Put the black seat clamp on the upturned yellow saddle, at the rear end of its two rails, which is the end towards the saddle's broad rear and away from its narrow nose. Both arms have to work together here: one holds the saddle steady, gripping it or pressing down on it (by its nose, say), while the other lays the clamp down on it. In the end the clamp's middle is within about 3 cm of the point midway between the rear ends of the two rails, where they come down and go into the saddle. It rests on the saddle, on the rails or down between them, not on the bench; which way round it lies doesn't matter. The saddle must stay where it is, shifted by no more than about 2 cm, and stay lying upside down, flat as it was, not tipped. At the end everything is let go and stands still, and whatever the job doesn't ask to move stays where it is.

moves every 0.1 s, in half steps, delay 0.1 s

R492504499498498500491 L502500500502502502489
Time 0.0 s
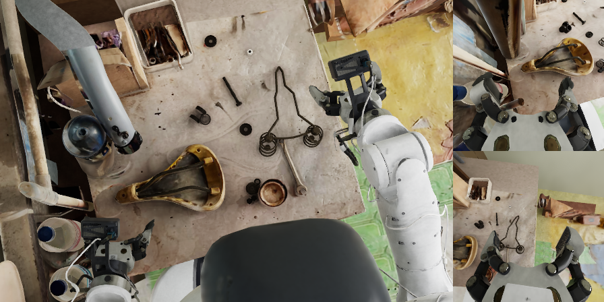C582 R553776327475559577595499532121e591769210 L442801258499557582600502500120e439733133

R484510499498496498491 L504502501501504506489
R462522498495490495485 L510506502502508512482
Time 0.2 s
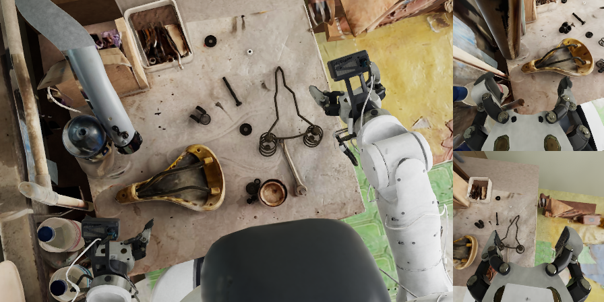C582 R552777327475560576595498533113e591769211 L443801258499557582600504499111e439733134

R446532495491486494490 L513506504503512517487
R436536493491484494485 L515508505503516519482
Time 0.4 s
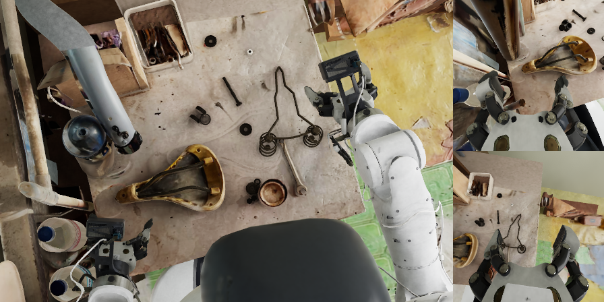C582 R547780326473563573593498537104e590770213 L444802258498556583599511495099e438733134

R436536493491484492490 L515508505503516519488
R438536494489486492494 L516506503505514519493
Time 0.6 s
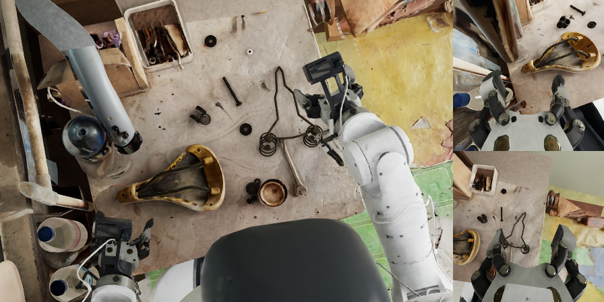C582 R540784325470566569591496542096e589770215 L445803259499555584598518489089e437734135

R438534496491486494490 L516506503505514519487
R434534495491484494490 L516508503503514519488
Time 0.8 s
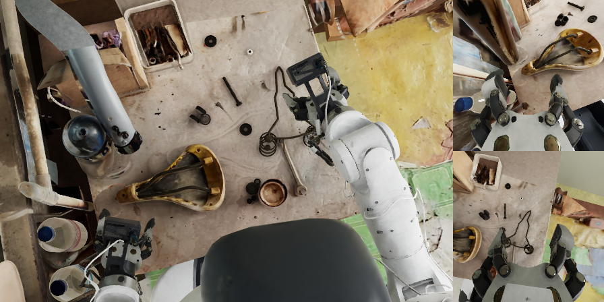C582 R534787325469569565588496547092e587770218 L447803259499553585595526485083e435734135

R434536493489484492494 L515508505503514519493
R436536495491484492489 L515508505505516519488
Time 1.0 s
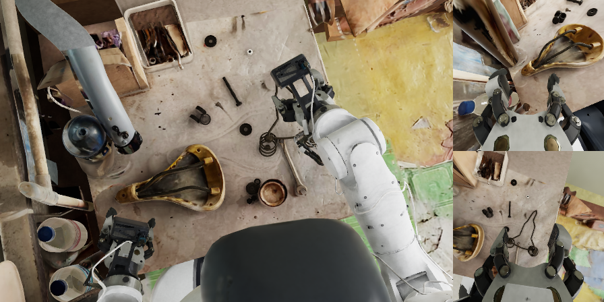C582 R528791324467573560585496552086e584770221 L448804259500552585592533480077e434735136

R434536495491484494490 L515508505505516519489
R436536493489484492494 L515508505503514519493
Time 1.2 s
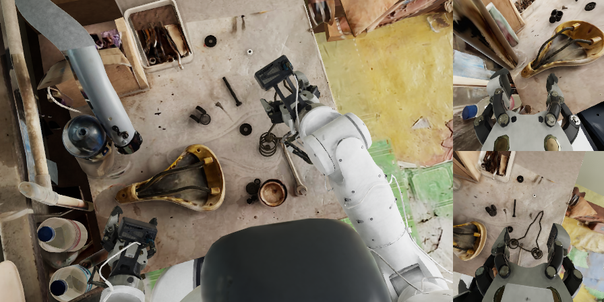C582 R521795323465575556582496557077e582770224 L449805260501550586588540476067e433735137

R436534493489484492490e479494539 L515506505503514519487
R434534495491484492491e477494539 L515506505505514519488
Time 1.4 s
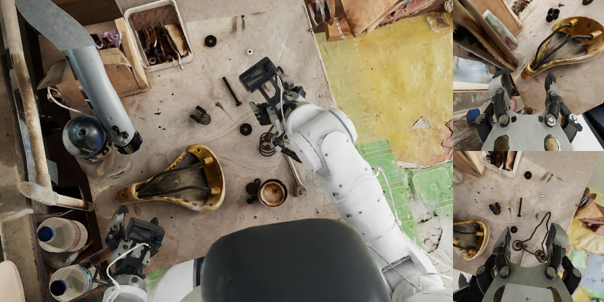C582 R515799323465578551579496561073e579770228 L451805260502549587584546472061e432736138

R436536495491484492494 L515508505505514519493
R436536493491484492490 L516508503503514519488
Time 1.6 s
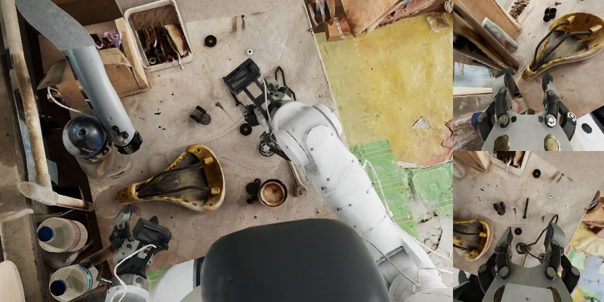C582 R509803322464581546575496566068e576769231 L452806261503548588579553469055e431737139

R436536493489484492490 L515508505503516519489
R436536493489484492494 L515508505503516519493
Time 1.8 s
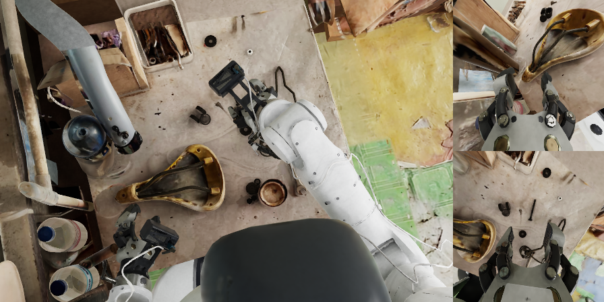C582 R502807321464584541571496570060e572768234 L454807261504547588573559465045e429737140

R436534495491484494500 L513508504505514521487
R436536493491484494500 L516508503505514521488
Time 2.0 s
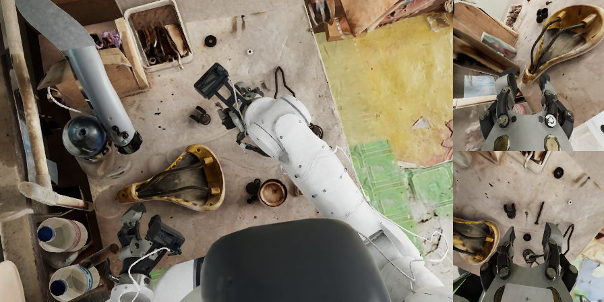C582 R498810321464585537568497573059e569767237 L455807261505546588568563463042e429738141

R438534494491486492500 L516508503503514519493
R444528495491488494500 L515508505503516521494
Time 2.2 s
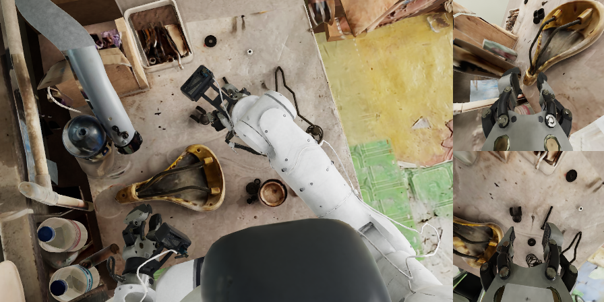C582 R490814320464588531563498578059e564765241 L457808262507545589559570460033e428739142

R454522498493488495500 L515508505505516521495
R464518498495490495500 L513508504503514517500
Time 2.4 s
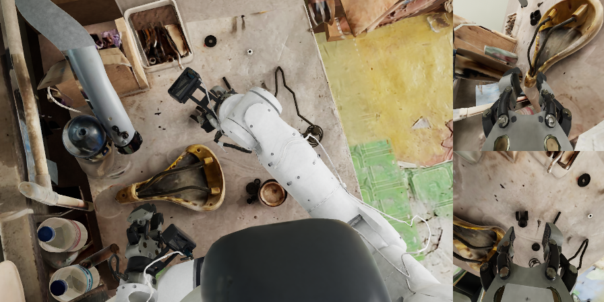C582 R485817319465590527560499580059e560763244 L458808262508544589551575458029e427740143

R478510498 L508506501501508508500
R482508499498496500500 L512506502503512517500
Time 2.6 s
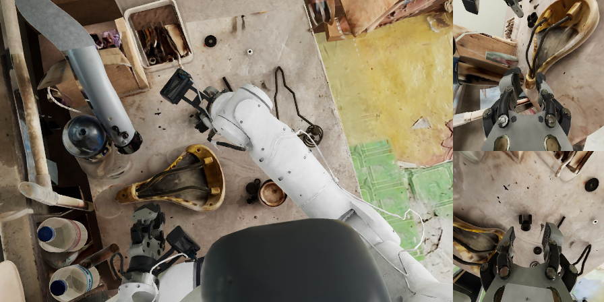C582 R483818319465590525558500581059e558762245 L459809262510544589547577457028e426740144

R482510499498496498500 L518508503506518525500
R486506500 L513508504503512517500
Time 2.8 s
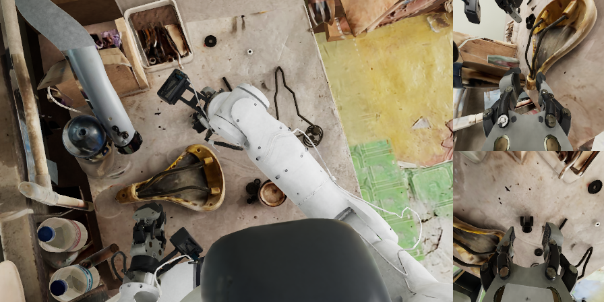C582 R481819319465591524557500582059e556761246 L461810263511543590536582456028e425741145

R494500501e502496511 L510508504502510514500
Re509498508 L512506504503512517500
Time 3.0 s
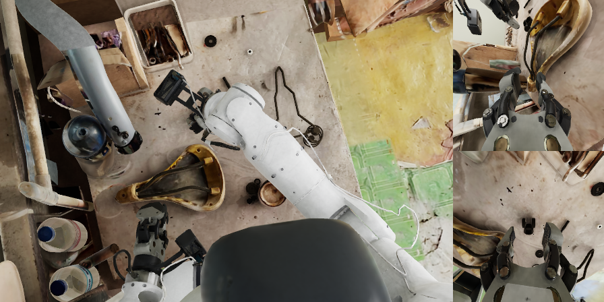C582 R480820319465591524557500582059e556761247 L462810263512543590531584456028e425742146

L514508502503512517500
L508506501500508510500
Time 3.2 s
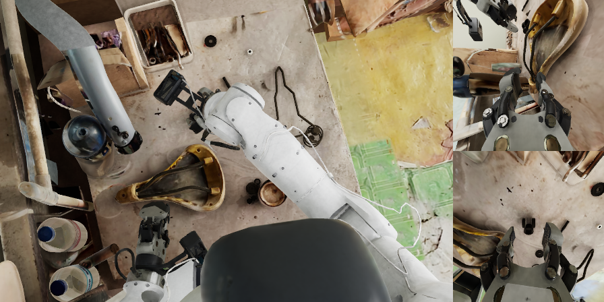C582 R481820319466591524557500582059e556761247 L463811264513542590523587456028e424742147

L508506501500508510500
L510504504504510515500
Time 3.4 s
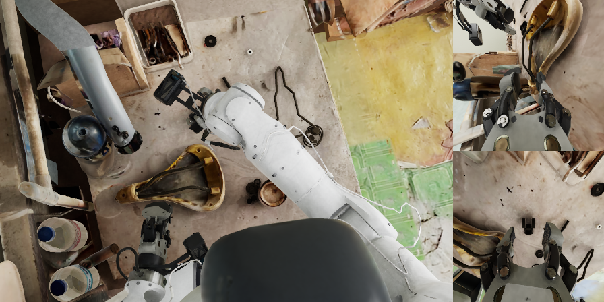C582 R481820319465591524557500582059e557761247 L464811264514543589519587455028e424743147

L512506502503512517500
L508506501502508511500e479502517
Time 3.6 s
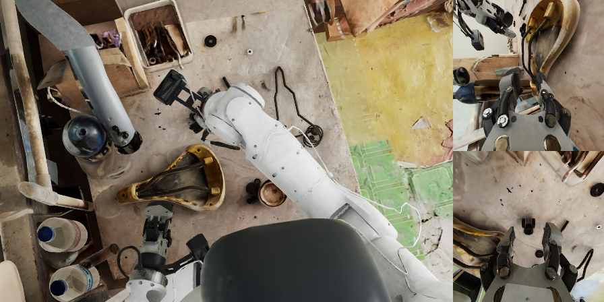C582 R480819319465591524557500582059e557761247 L465812264515542589512589456028e423743148

L504502501e482500513
hold
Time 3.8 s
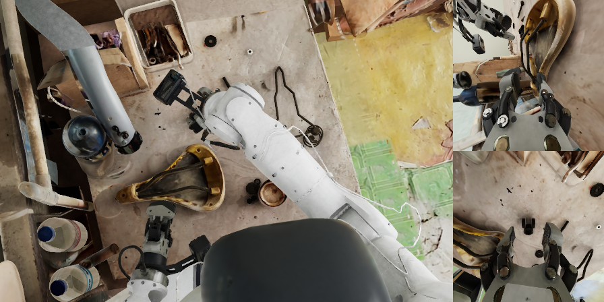C582 R480819319465591524557500582059e557761247 L465812264515542589510589456028e421743149

hold
hold
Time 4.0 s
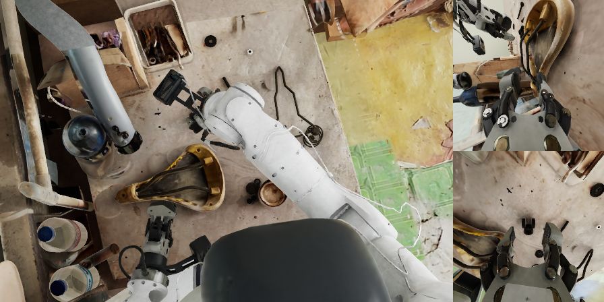C582 R480819319465591524557500582059e557761247 L465812264516542589510589456028e421743150

hold
R500514498500502502500 L501506516498502500500
R500528498500506502500 L505512529498504500500
R505526495 L502506523
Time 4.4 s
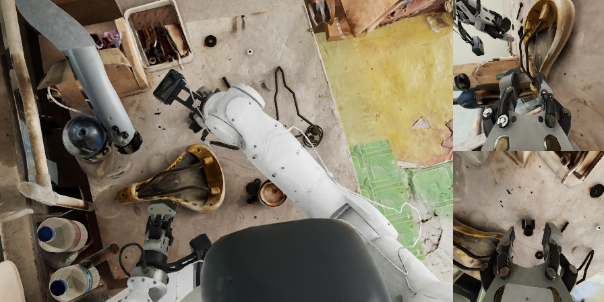C582 R480822319465590525558500581059e557761247 L466813267517543589509589455028e421745152

R501522494 L503508519
R498520498 L505512519e494514523
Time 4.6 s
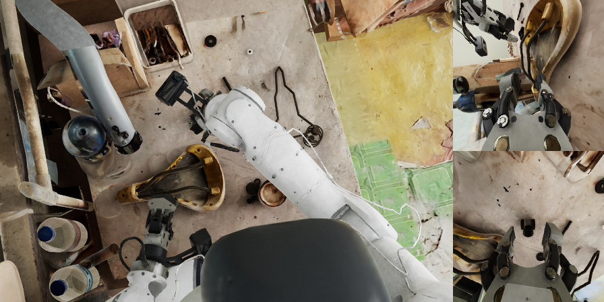C582 R481823319465590525559500581059e556761247 L466814268517543589509589455028e421746153

R501520496 L505510519e492514525
R498516498 L505506517
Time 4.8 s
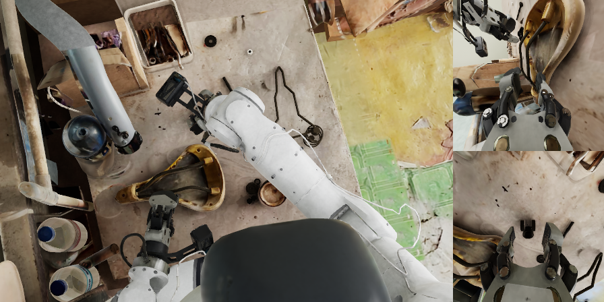C582 R481826319465590525559500581059e556761247 L466815270517543589509589455028e421747155

R498514498 L504506513
R498508498 L503504509
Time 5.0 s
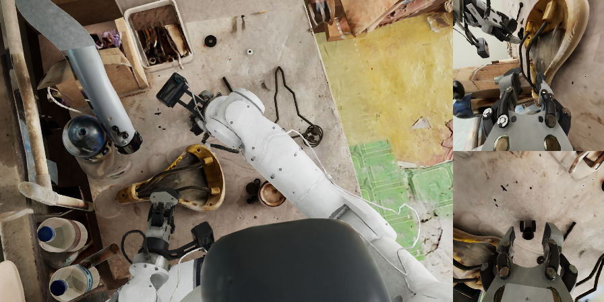C582 R481827319465590525559500581059e556761246 L467815272517543589509589455028e420748157

R498506498 L503506507
R498508500 L503506509
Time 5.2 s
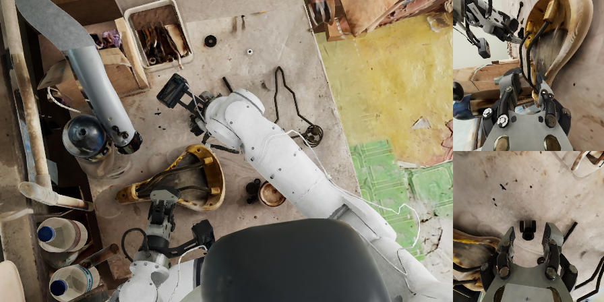C582 R481828319465590525559500581059e556761246 L467815273517543589509589455028e421749157

R498512498 L504508511e493506517
R498510498 L505506509e491506517
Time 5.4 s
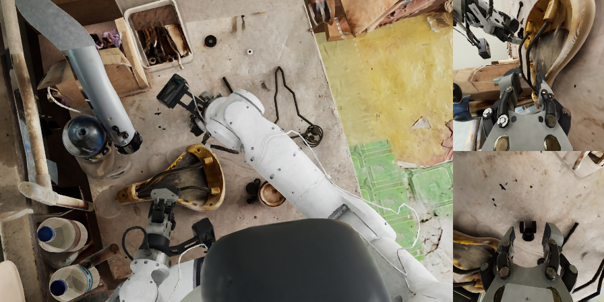C582 R481829319465590525559500581059e556761246 L467816274517543589510589455028e421750159

R498504498500498500460 L501502504
R498500500500498500460
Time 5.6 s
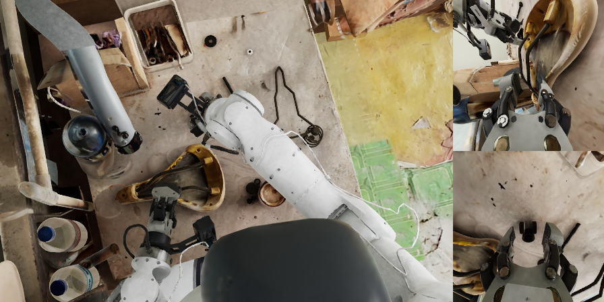C582 R481830319465590525559500581046e556761246 L467816274517543589509589455028e420750160

R498500500500500500460
R500500500500500500467
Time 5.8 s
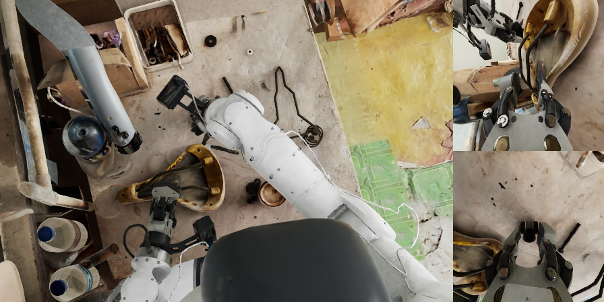C582 R481830319465590525559500581035e556761247 L467816274517543589509589455028e420750160

R498500500500500500467
R498500500500500500467
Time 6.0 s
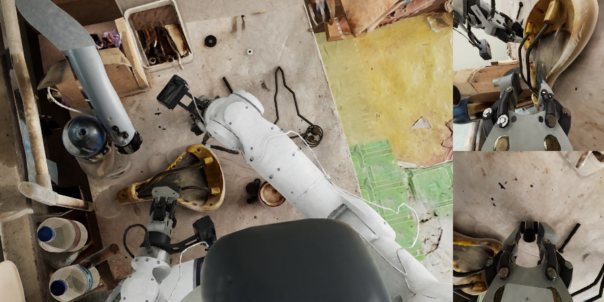C582 R480830319465590525559500581035e556761247 L467816274517543589509589455028e420750160

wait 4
R502490500 L500500500500500500472
R502480500 L500500500500500500472
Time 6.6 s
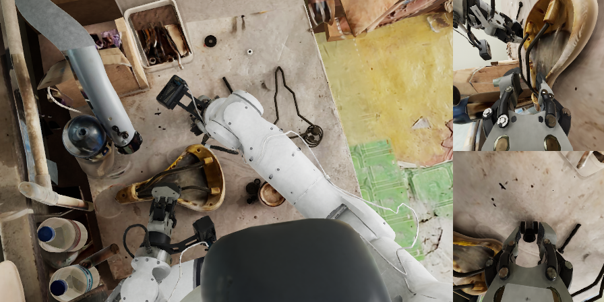C582 R481829318466591525559500581035e556761247 L467816274517543589509589455016e420750160

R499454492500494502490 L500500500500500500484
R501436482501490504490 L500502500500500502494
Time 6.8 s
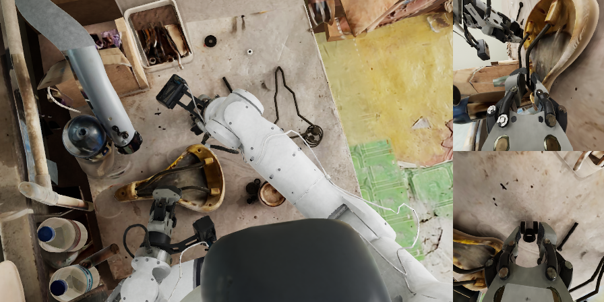C582 R481827318466591524558500582035e556761246 L467816274517543589509589455007e420750160

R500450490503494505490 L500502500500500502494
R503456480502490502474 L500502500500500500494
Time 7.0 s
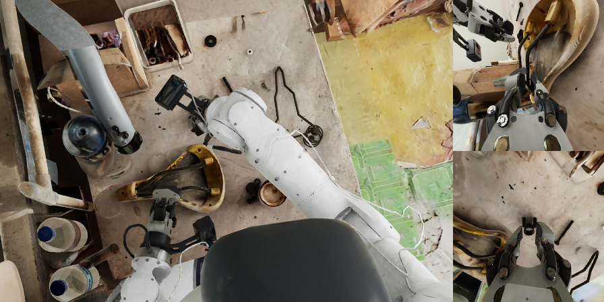C582 R480819317463590524555500584007e559762245 L467816274517543589509589455007e420750160

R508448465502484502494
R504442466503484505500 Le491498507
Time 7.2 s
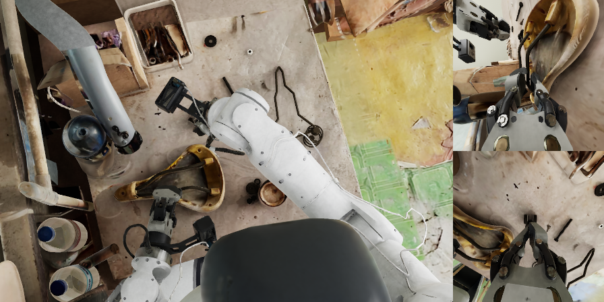C582 R481814313461590522550500587000e561763244 L467816274517543589509589455007e420750160

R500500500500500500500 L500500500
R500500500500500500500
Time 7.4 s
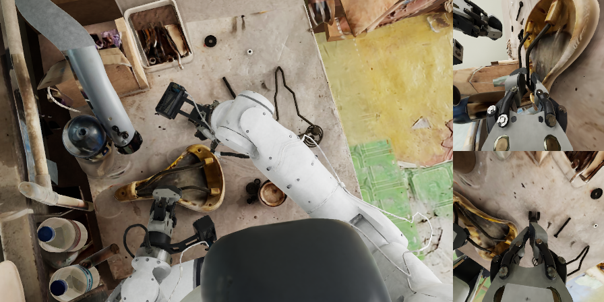C582 R481812312460589522549500587000e562764244 L467816274517543589509589455007e419750160

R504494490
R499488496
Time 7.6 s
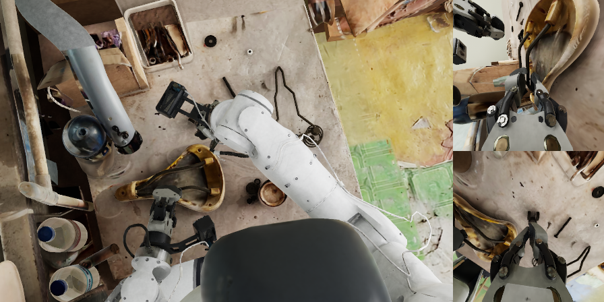C582 R481811312460589522548500588000e562764244 L467816274517543589509589455007e419750160

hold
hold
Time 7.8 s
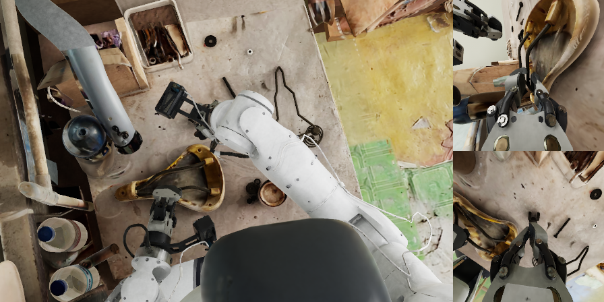C582 R481811312460589522548500588000e562764244 L467816274517543589509589455007e419750161

R500508502498502500540
R499516506498504498540
R495530517498506498540
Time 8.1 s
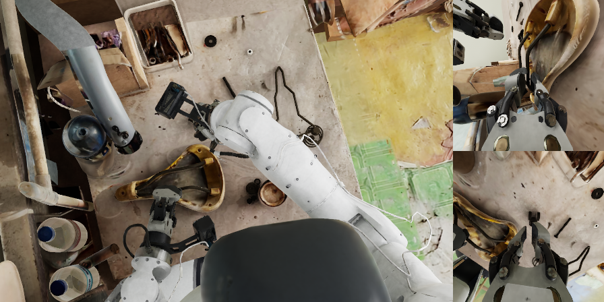C582 R481813312461590521549501587030e561763244 L467816274517543589509589455007e419750161

R492540525499508496529
R497546520499508496516
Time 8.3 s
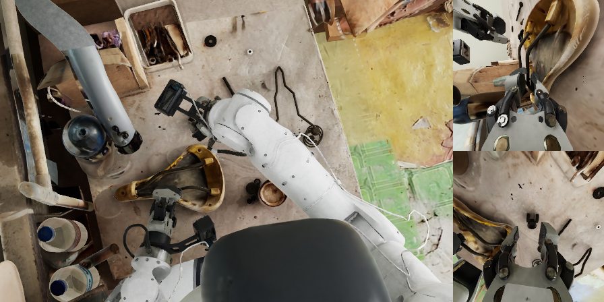C582 R481817315463590522551500586052e559763245 L467816274517543589509589455007e419750161

R496542512498504498506
R499534506
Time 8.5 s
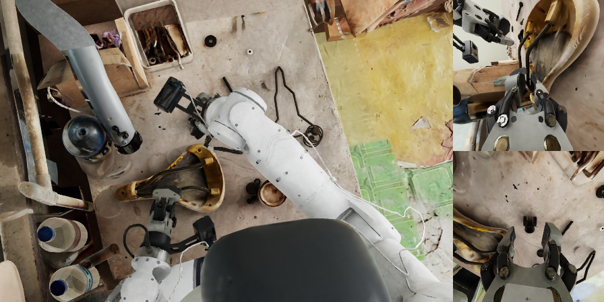C582 R480822316464590522553500585058e558762246 L467816274517543589509589455007e419750161

R499526504
R500520502
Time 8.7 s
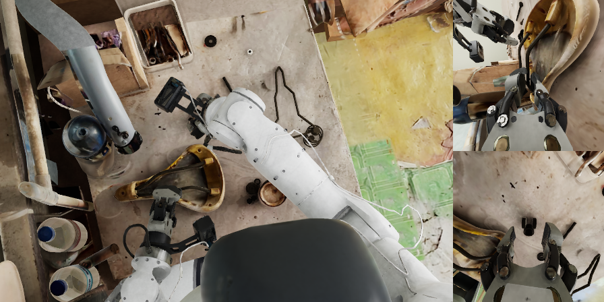C582 R480824316464591522553501585058e557761246 L467816274517543589509589455007e419750161

R500518500
R498516500
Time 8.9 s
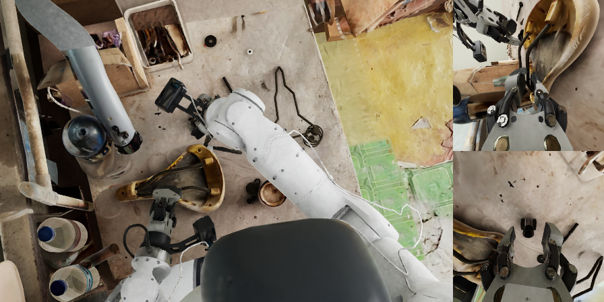C582 R480826316464591522553501585058e557761246 L467816274517543589509589455007e419750161

R498514500
R500508500
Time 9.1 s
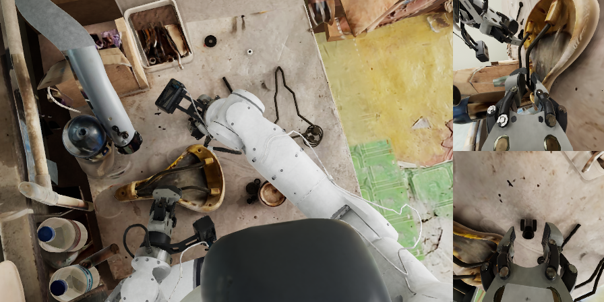C582 R480828316464591522553501585058e557761246 L467816274517543589509589455007e419750161

R500508500
R500512500
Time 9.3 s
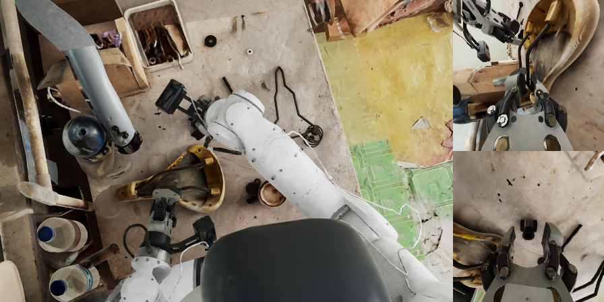C582 R480828316464591522553501585058e557761246 L467816274517543589509589455007e419750161

R500512500
R498506500500502500460
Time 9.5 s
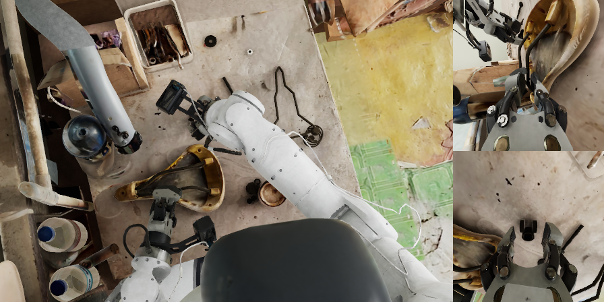C582 R480830316464591522553501585058e557761246 L467816274517543589509589455007e419750161

R498500500500502500460
R498498500500500500460
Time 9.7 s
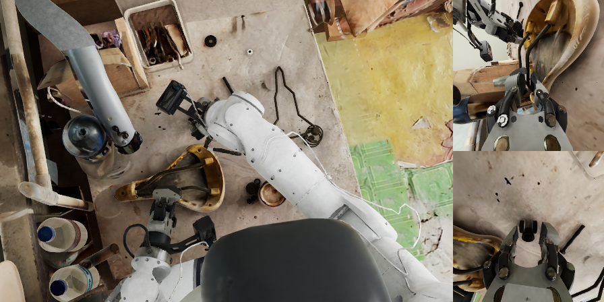C582 R480830316464591522554501584035e557761246 L467816274517543589509589455007e419750161

R500500500500500500466
R500500500500500500466
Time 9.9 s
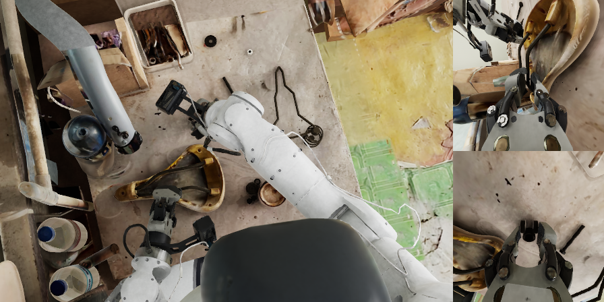C582 R480830316464591522554501584035e556761246 L467816274517543589509589455007e419750161

R500500500500500500466
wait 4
R500490500
R500480498
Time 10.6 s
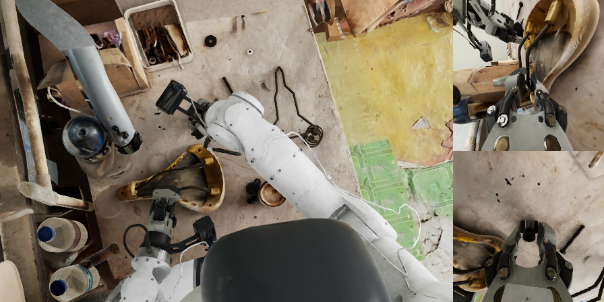C582 R480830316464591522554500584035e557761246 L467816274517543589509589455007e419750161

R499454492502496502490
R503434484502492502490
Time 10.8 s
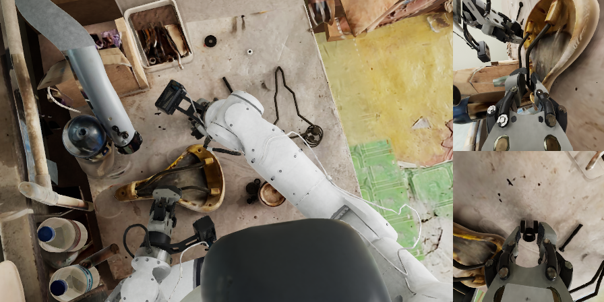C582 R480826315464591522553500585035e558762246 L467816274517543589509589455007e419750161

R503418470503486505490
R505410458505480507490
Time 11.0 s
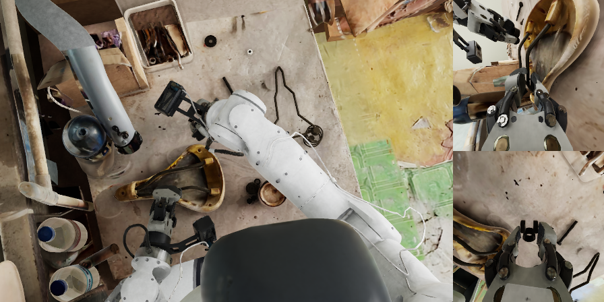C582 R481818312462590520548500588035e560763244 L467816274517543589509589455007e419750161

R509434447505480509490
R510456441505482509490
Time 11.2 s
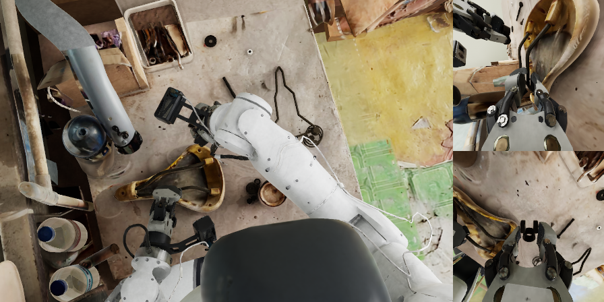C582 R481810307458589519541500591035e564765242 L467816274517543589509589455007e419750161

R511478447503486505490
R510490443503486505490e548510482
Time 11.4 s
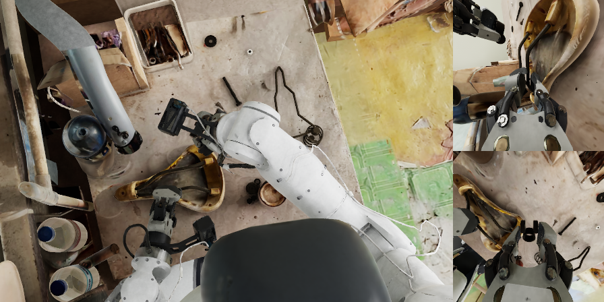C582 R483807302455588518536500593035e568766239 L467816274517543589509589455007e419750161

R511500433503484505490e558508479
R514504431503482505490
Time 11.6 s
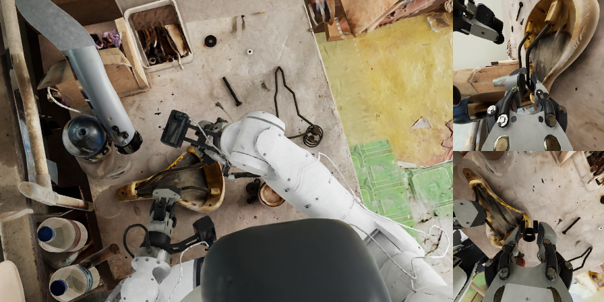C582 R484807295453587516531499595035e573767237 L467816274517543589509589455007e419750161

R511510437503484505490
R509518449502488502490
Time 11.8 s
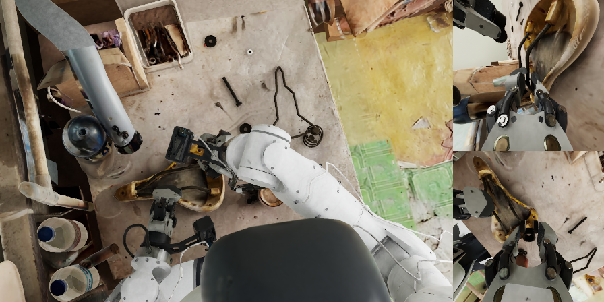C582 R485808289451586515526498597035e577768234 L467816274517543589509589455007e419750161

R507520457502492502490
R505512472e527498496
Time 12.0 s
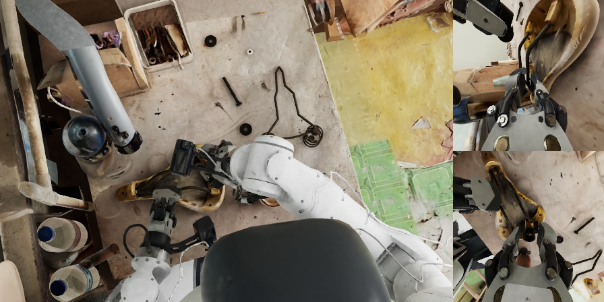C582 R485809286450585514523498597035e580769232 L467816274517543589509589455007e419750161

R503516482500496502490e521496506
R501518494
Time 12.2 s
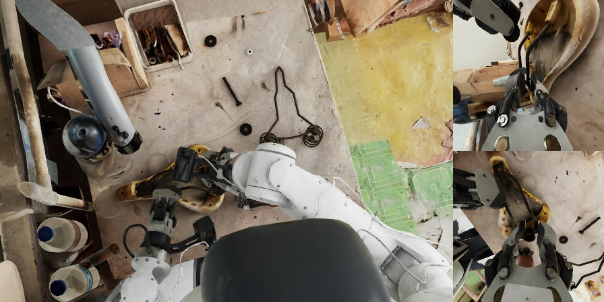C582 R486811283449585513522498598035e583768232 L467816274517543589509589455007e419750161

R501520496
R501518494
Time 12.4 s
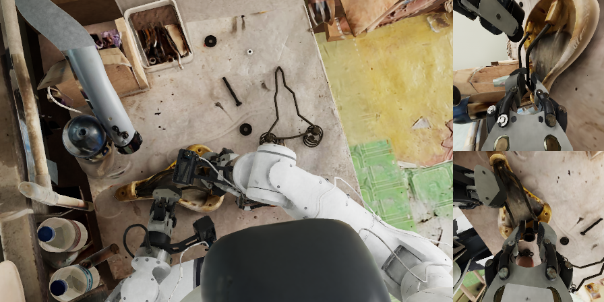C582 R486813283448585513521498598035e583768232 L467816274517543589509589455007e419750161

R501516494
R501512496
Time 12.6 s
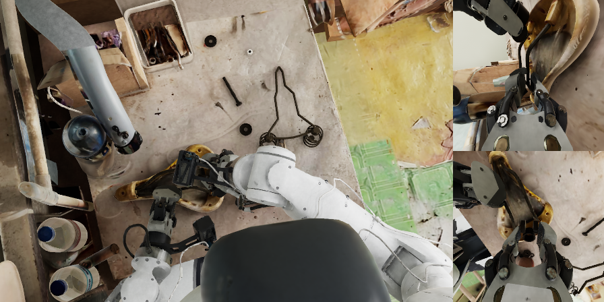C582 R486815282448585513521498598035e583768231 L467816274517543589509589455007e419750161

R500512498
R500514498
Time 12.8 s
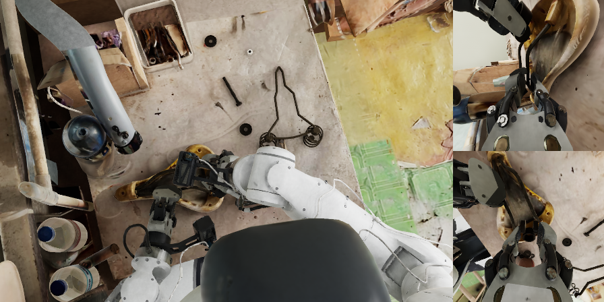C582 R486815282448585513521498598035e583768231 L467816274517543589509589455007e419750161

R502514498e507496507
R502508498e507496507
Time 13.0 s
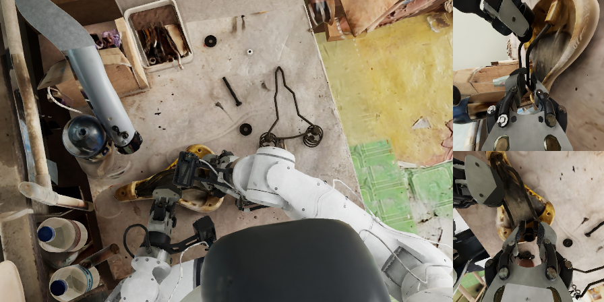C582 R486817282448585512521499598035e584768231 L467816274517543589509589455007e419750161

hold
hold
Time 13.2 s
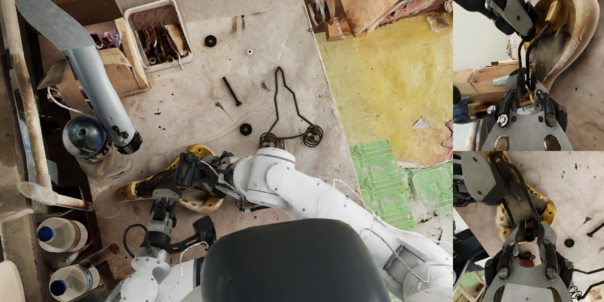C582 R486817282449585513521498598035e584768232 L467816274517543589509589455007e419750161

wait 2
R500500500500500500514
R500500500500500500510
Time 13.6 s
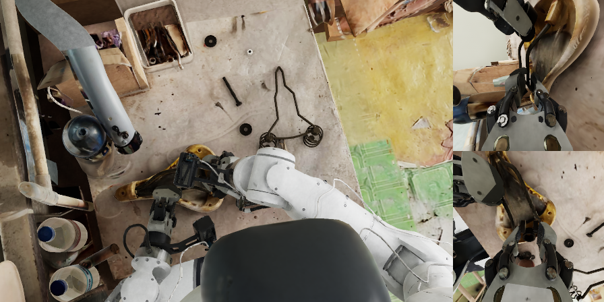C582 R486817282449585513521498598036e584768232 L467816274517543589509589455007e419750161

R500500500500500500508
hold
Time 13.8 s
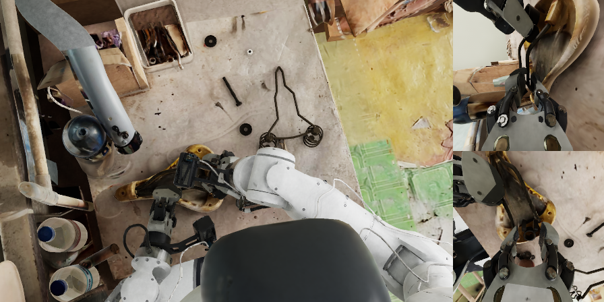C582 R486817282449585513521498598044e584768232 L467816274517543589509589455007e419750161

hold
hold
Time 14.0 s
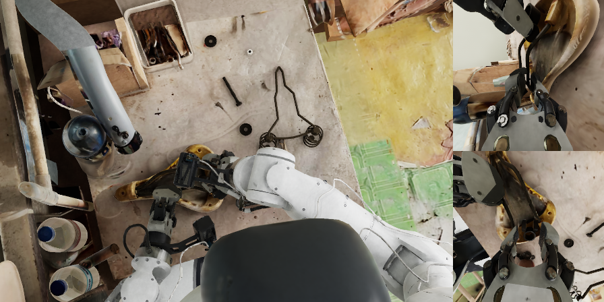C582 R486817282449585513521498598044e584768232 L467816274517543589509589455007e419750161

R500494500 L500500500500500500522
R500486500 L500500500500500500522
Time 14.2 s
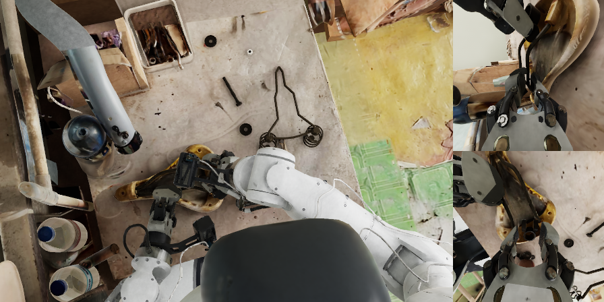C582 R486817282449585512521498598044e584768232 L467816274517543589509589455010e419750161

R502468500 L498500500500498500517
R506456503 L498498498
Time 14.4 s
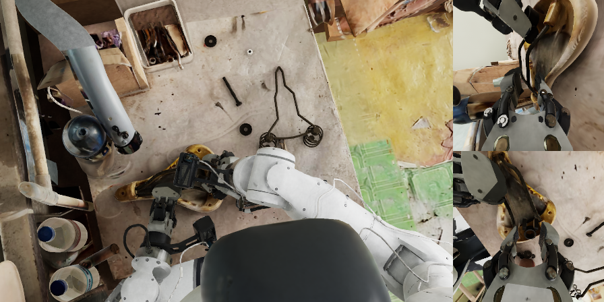C582 R486815281449585512521499598044e585768232 L467816274517543589509589455027e419750161

R527448511 L497492483
R542448513 L494484473
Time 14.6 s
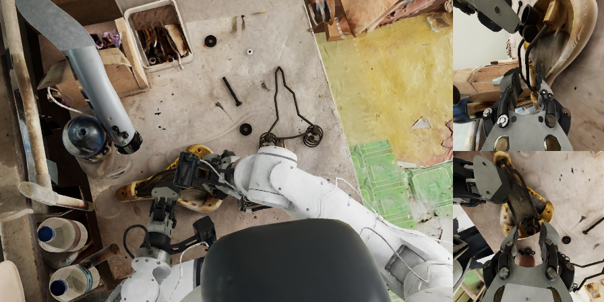C582 R488810281449585512521499598044e586767233 L467816273517543589510589455027e418749160

R535466512 L493490479
R531474507e537484518 L494488477
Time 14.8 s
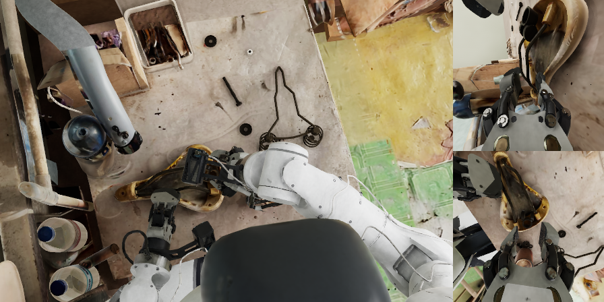C582 R492806283449585513521498598044e589766233 L467815270517543589510589455027e417747158

R536478504e543480519 L492482472
R535478510 L493484470
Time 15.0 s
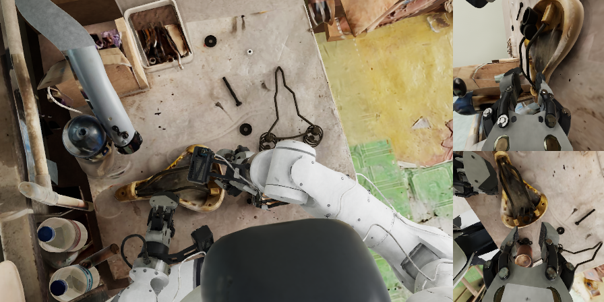C582 R496804283449585512521499598044e593765235 L466813267517543589510589455027e416745156

R527482507 L494486477
R523484508 L495490483e482482497
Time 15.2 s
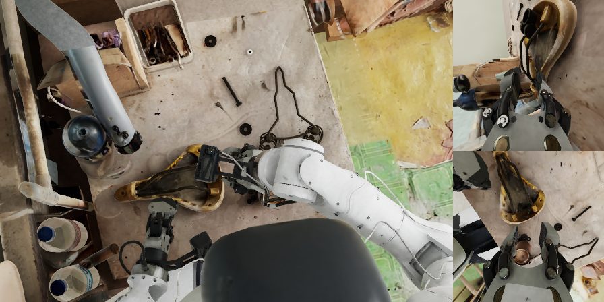C582 R498802284449585512521499598044e596764235 L466812265517543589510589455027e415743155

R513490504e523484518 L495494491e485490504
R510494502e523482520 L499494492
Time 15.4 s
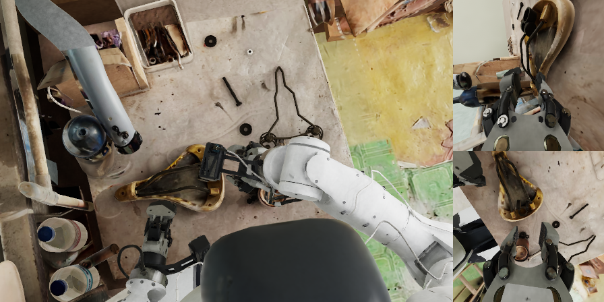C582 R500801284448585512522499598044e598763237 L465812263517543589509589455027e413742155

R510494504 L497490491
R508492501 L498492488
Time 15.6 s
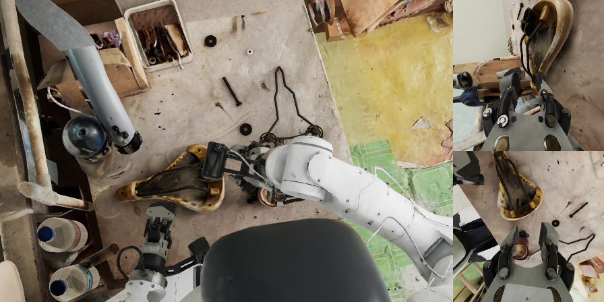C582 R501801284449585512521498598044e600761238 L465811263517543589510589455027e412741155

R506492501 L496494489
R508492503e518486515 L496492489
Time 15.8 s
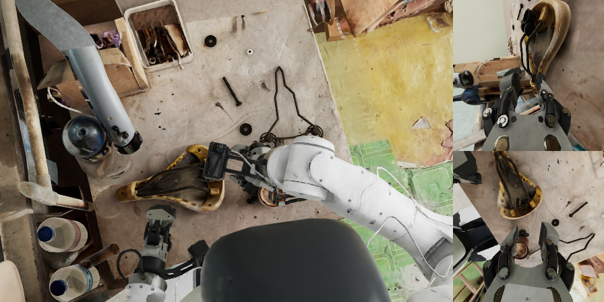C582 R501800284449585512521499598044e601761238 L465811261517543589510589455027e412740154

R510492504e521482518 L496492489
R508494503 L497494493
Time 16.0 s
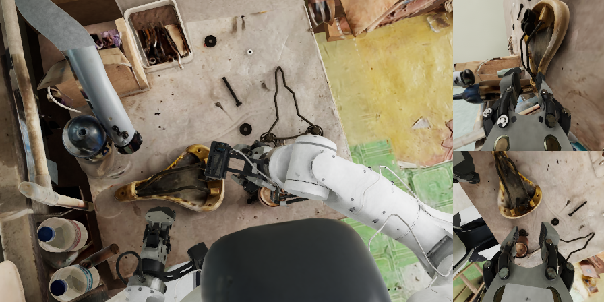C582 R503800284449585512521499598044e602759240 L465810260517543589510589455027e411739154

L498496500
L498498502
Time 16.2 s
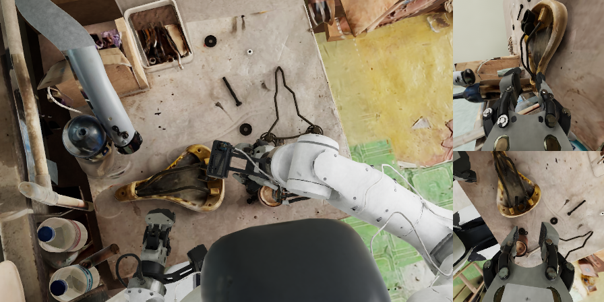C582 R503800285449585513521498598044e603759240 L465810260517543589510589455027e411739153

hold
hold
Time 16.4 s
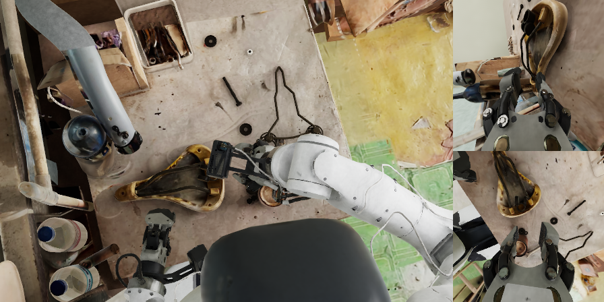C582 R503799285449585513521498598044e603759240 L465810260517543589510589455027e411739153

hold
hold
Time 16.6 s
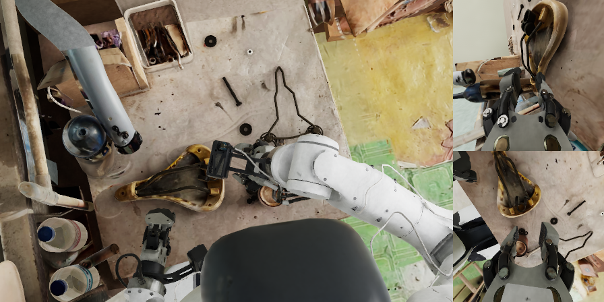C582 R503799285449585513521498598044e603759240 L465810260517543589510589455027e411739153

hold
hold
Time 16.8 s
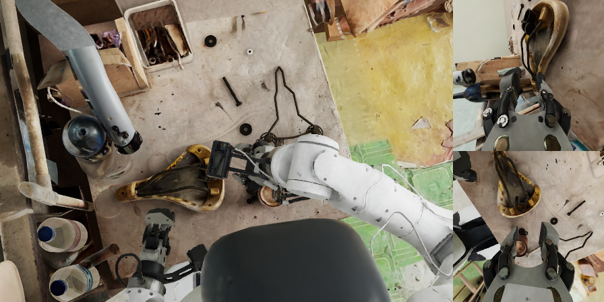C582 R503799285449585513521498598044e603759240 L465810260517543589510589455027e411739153

hold
hold
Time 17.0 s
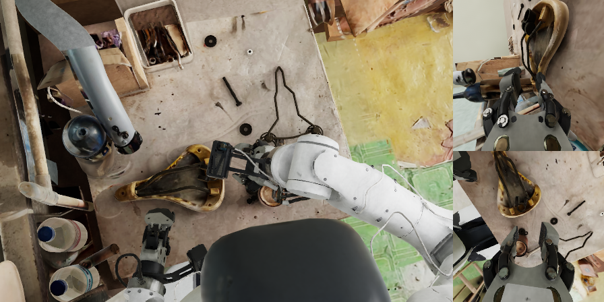C582 R503799285449585513521498598044e603759240 L465810260517543589509589455027e411739153

hold
hold
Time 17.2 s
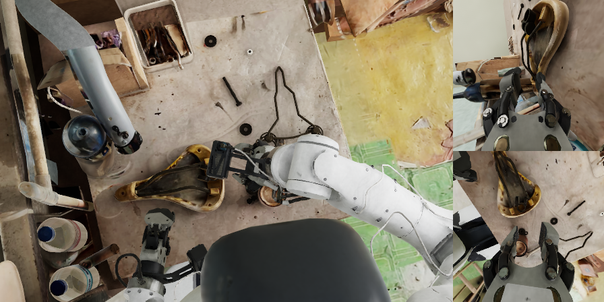C582 R503799285449585513521498598044e603759240 L465810260517543589510589455027e411739153

hold
hold
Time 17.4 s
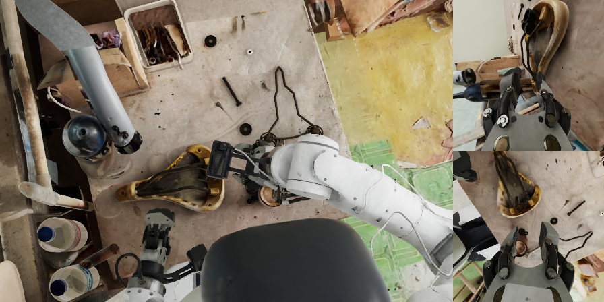C582 R503799285449585513521498598044e603759240 L465810260517543589510589455027e411739153

done
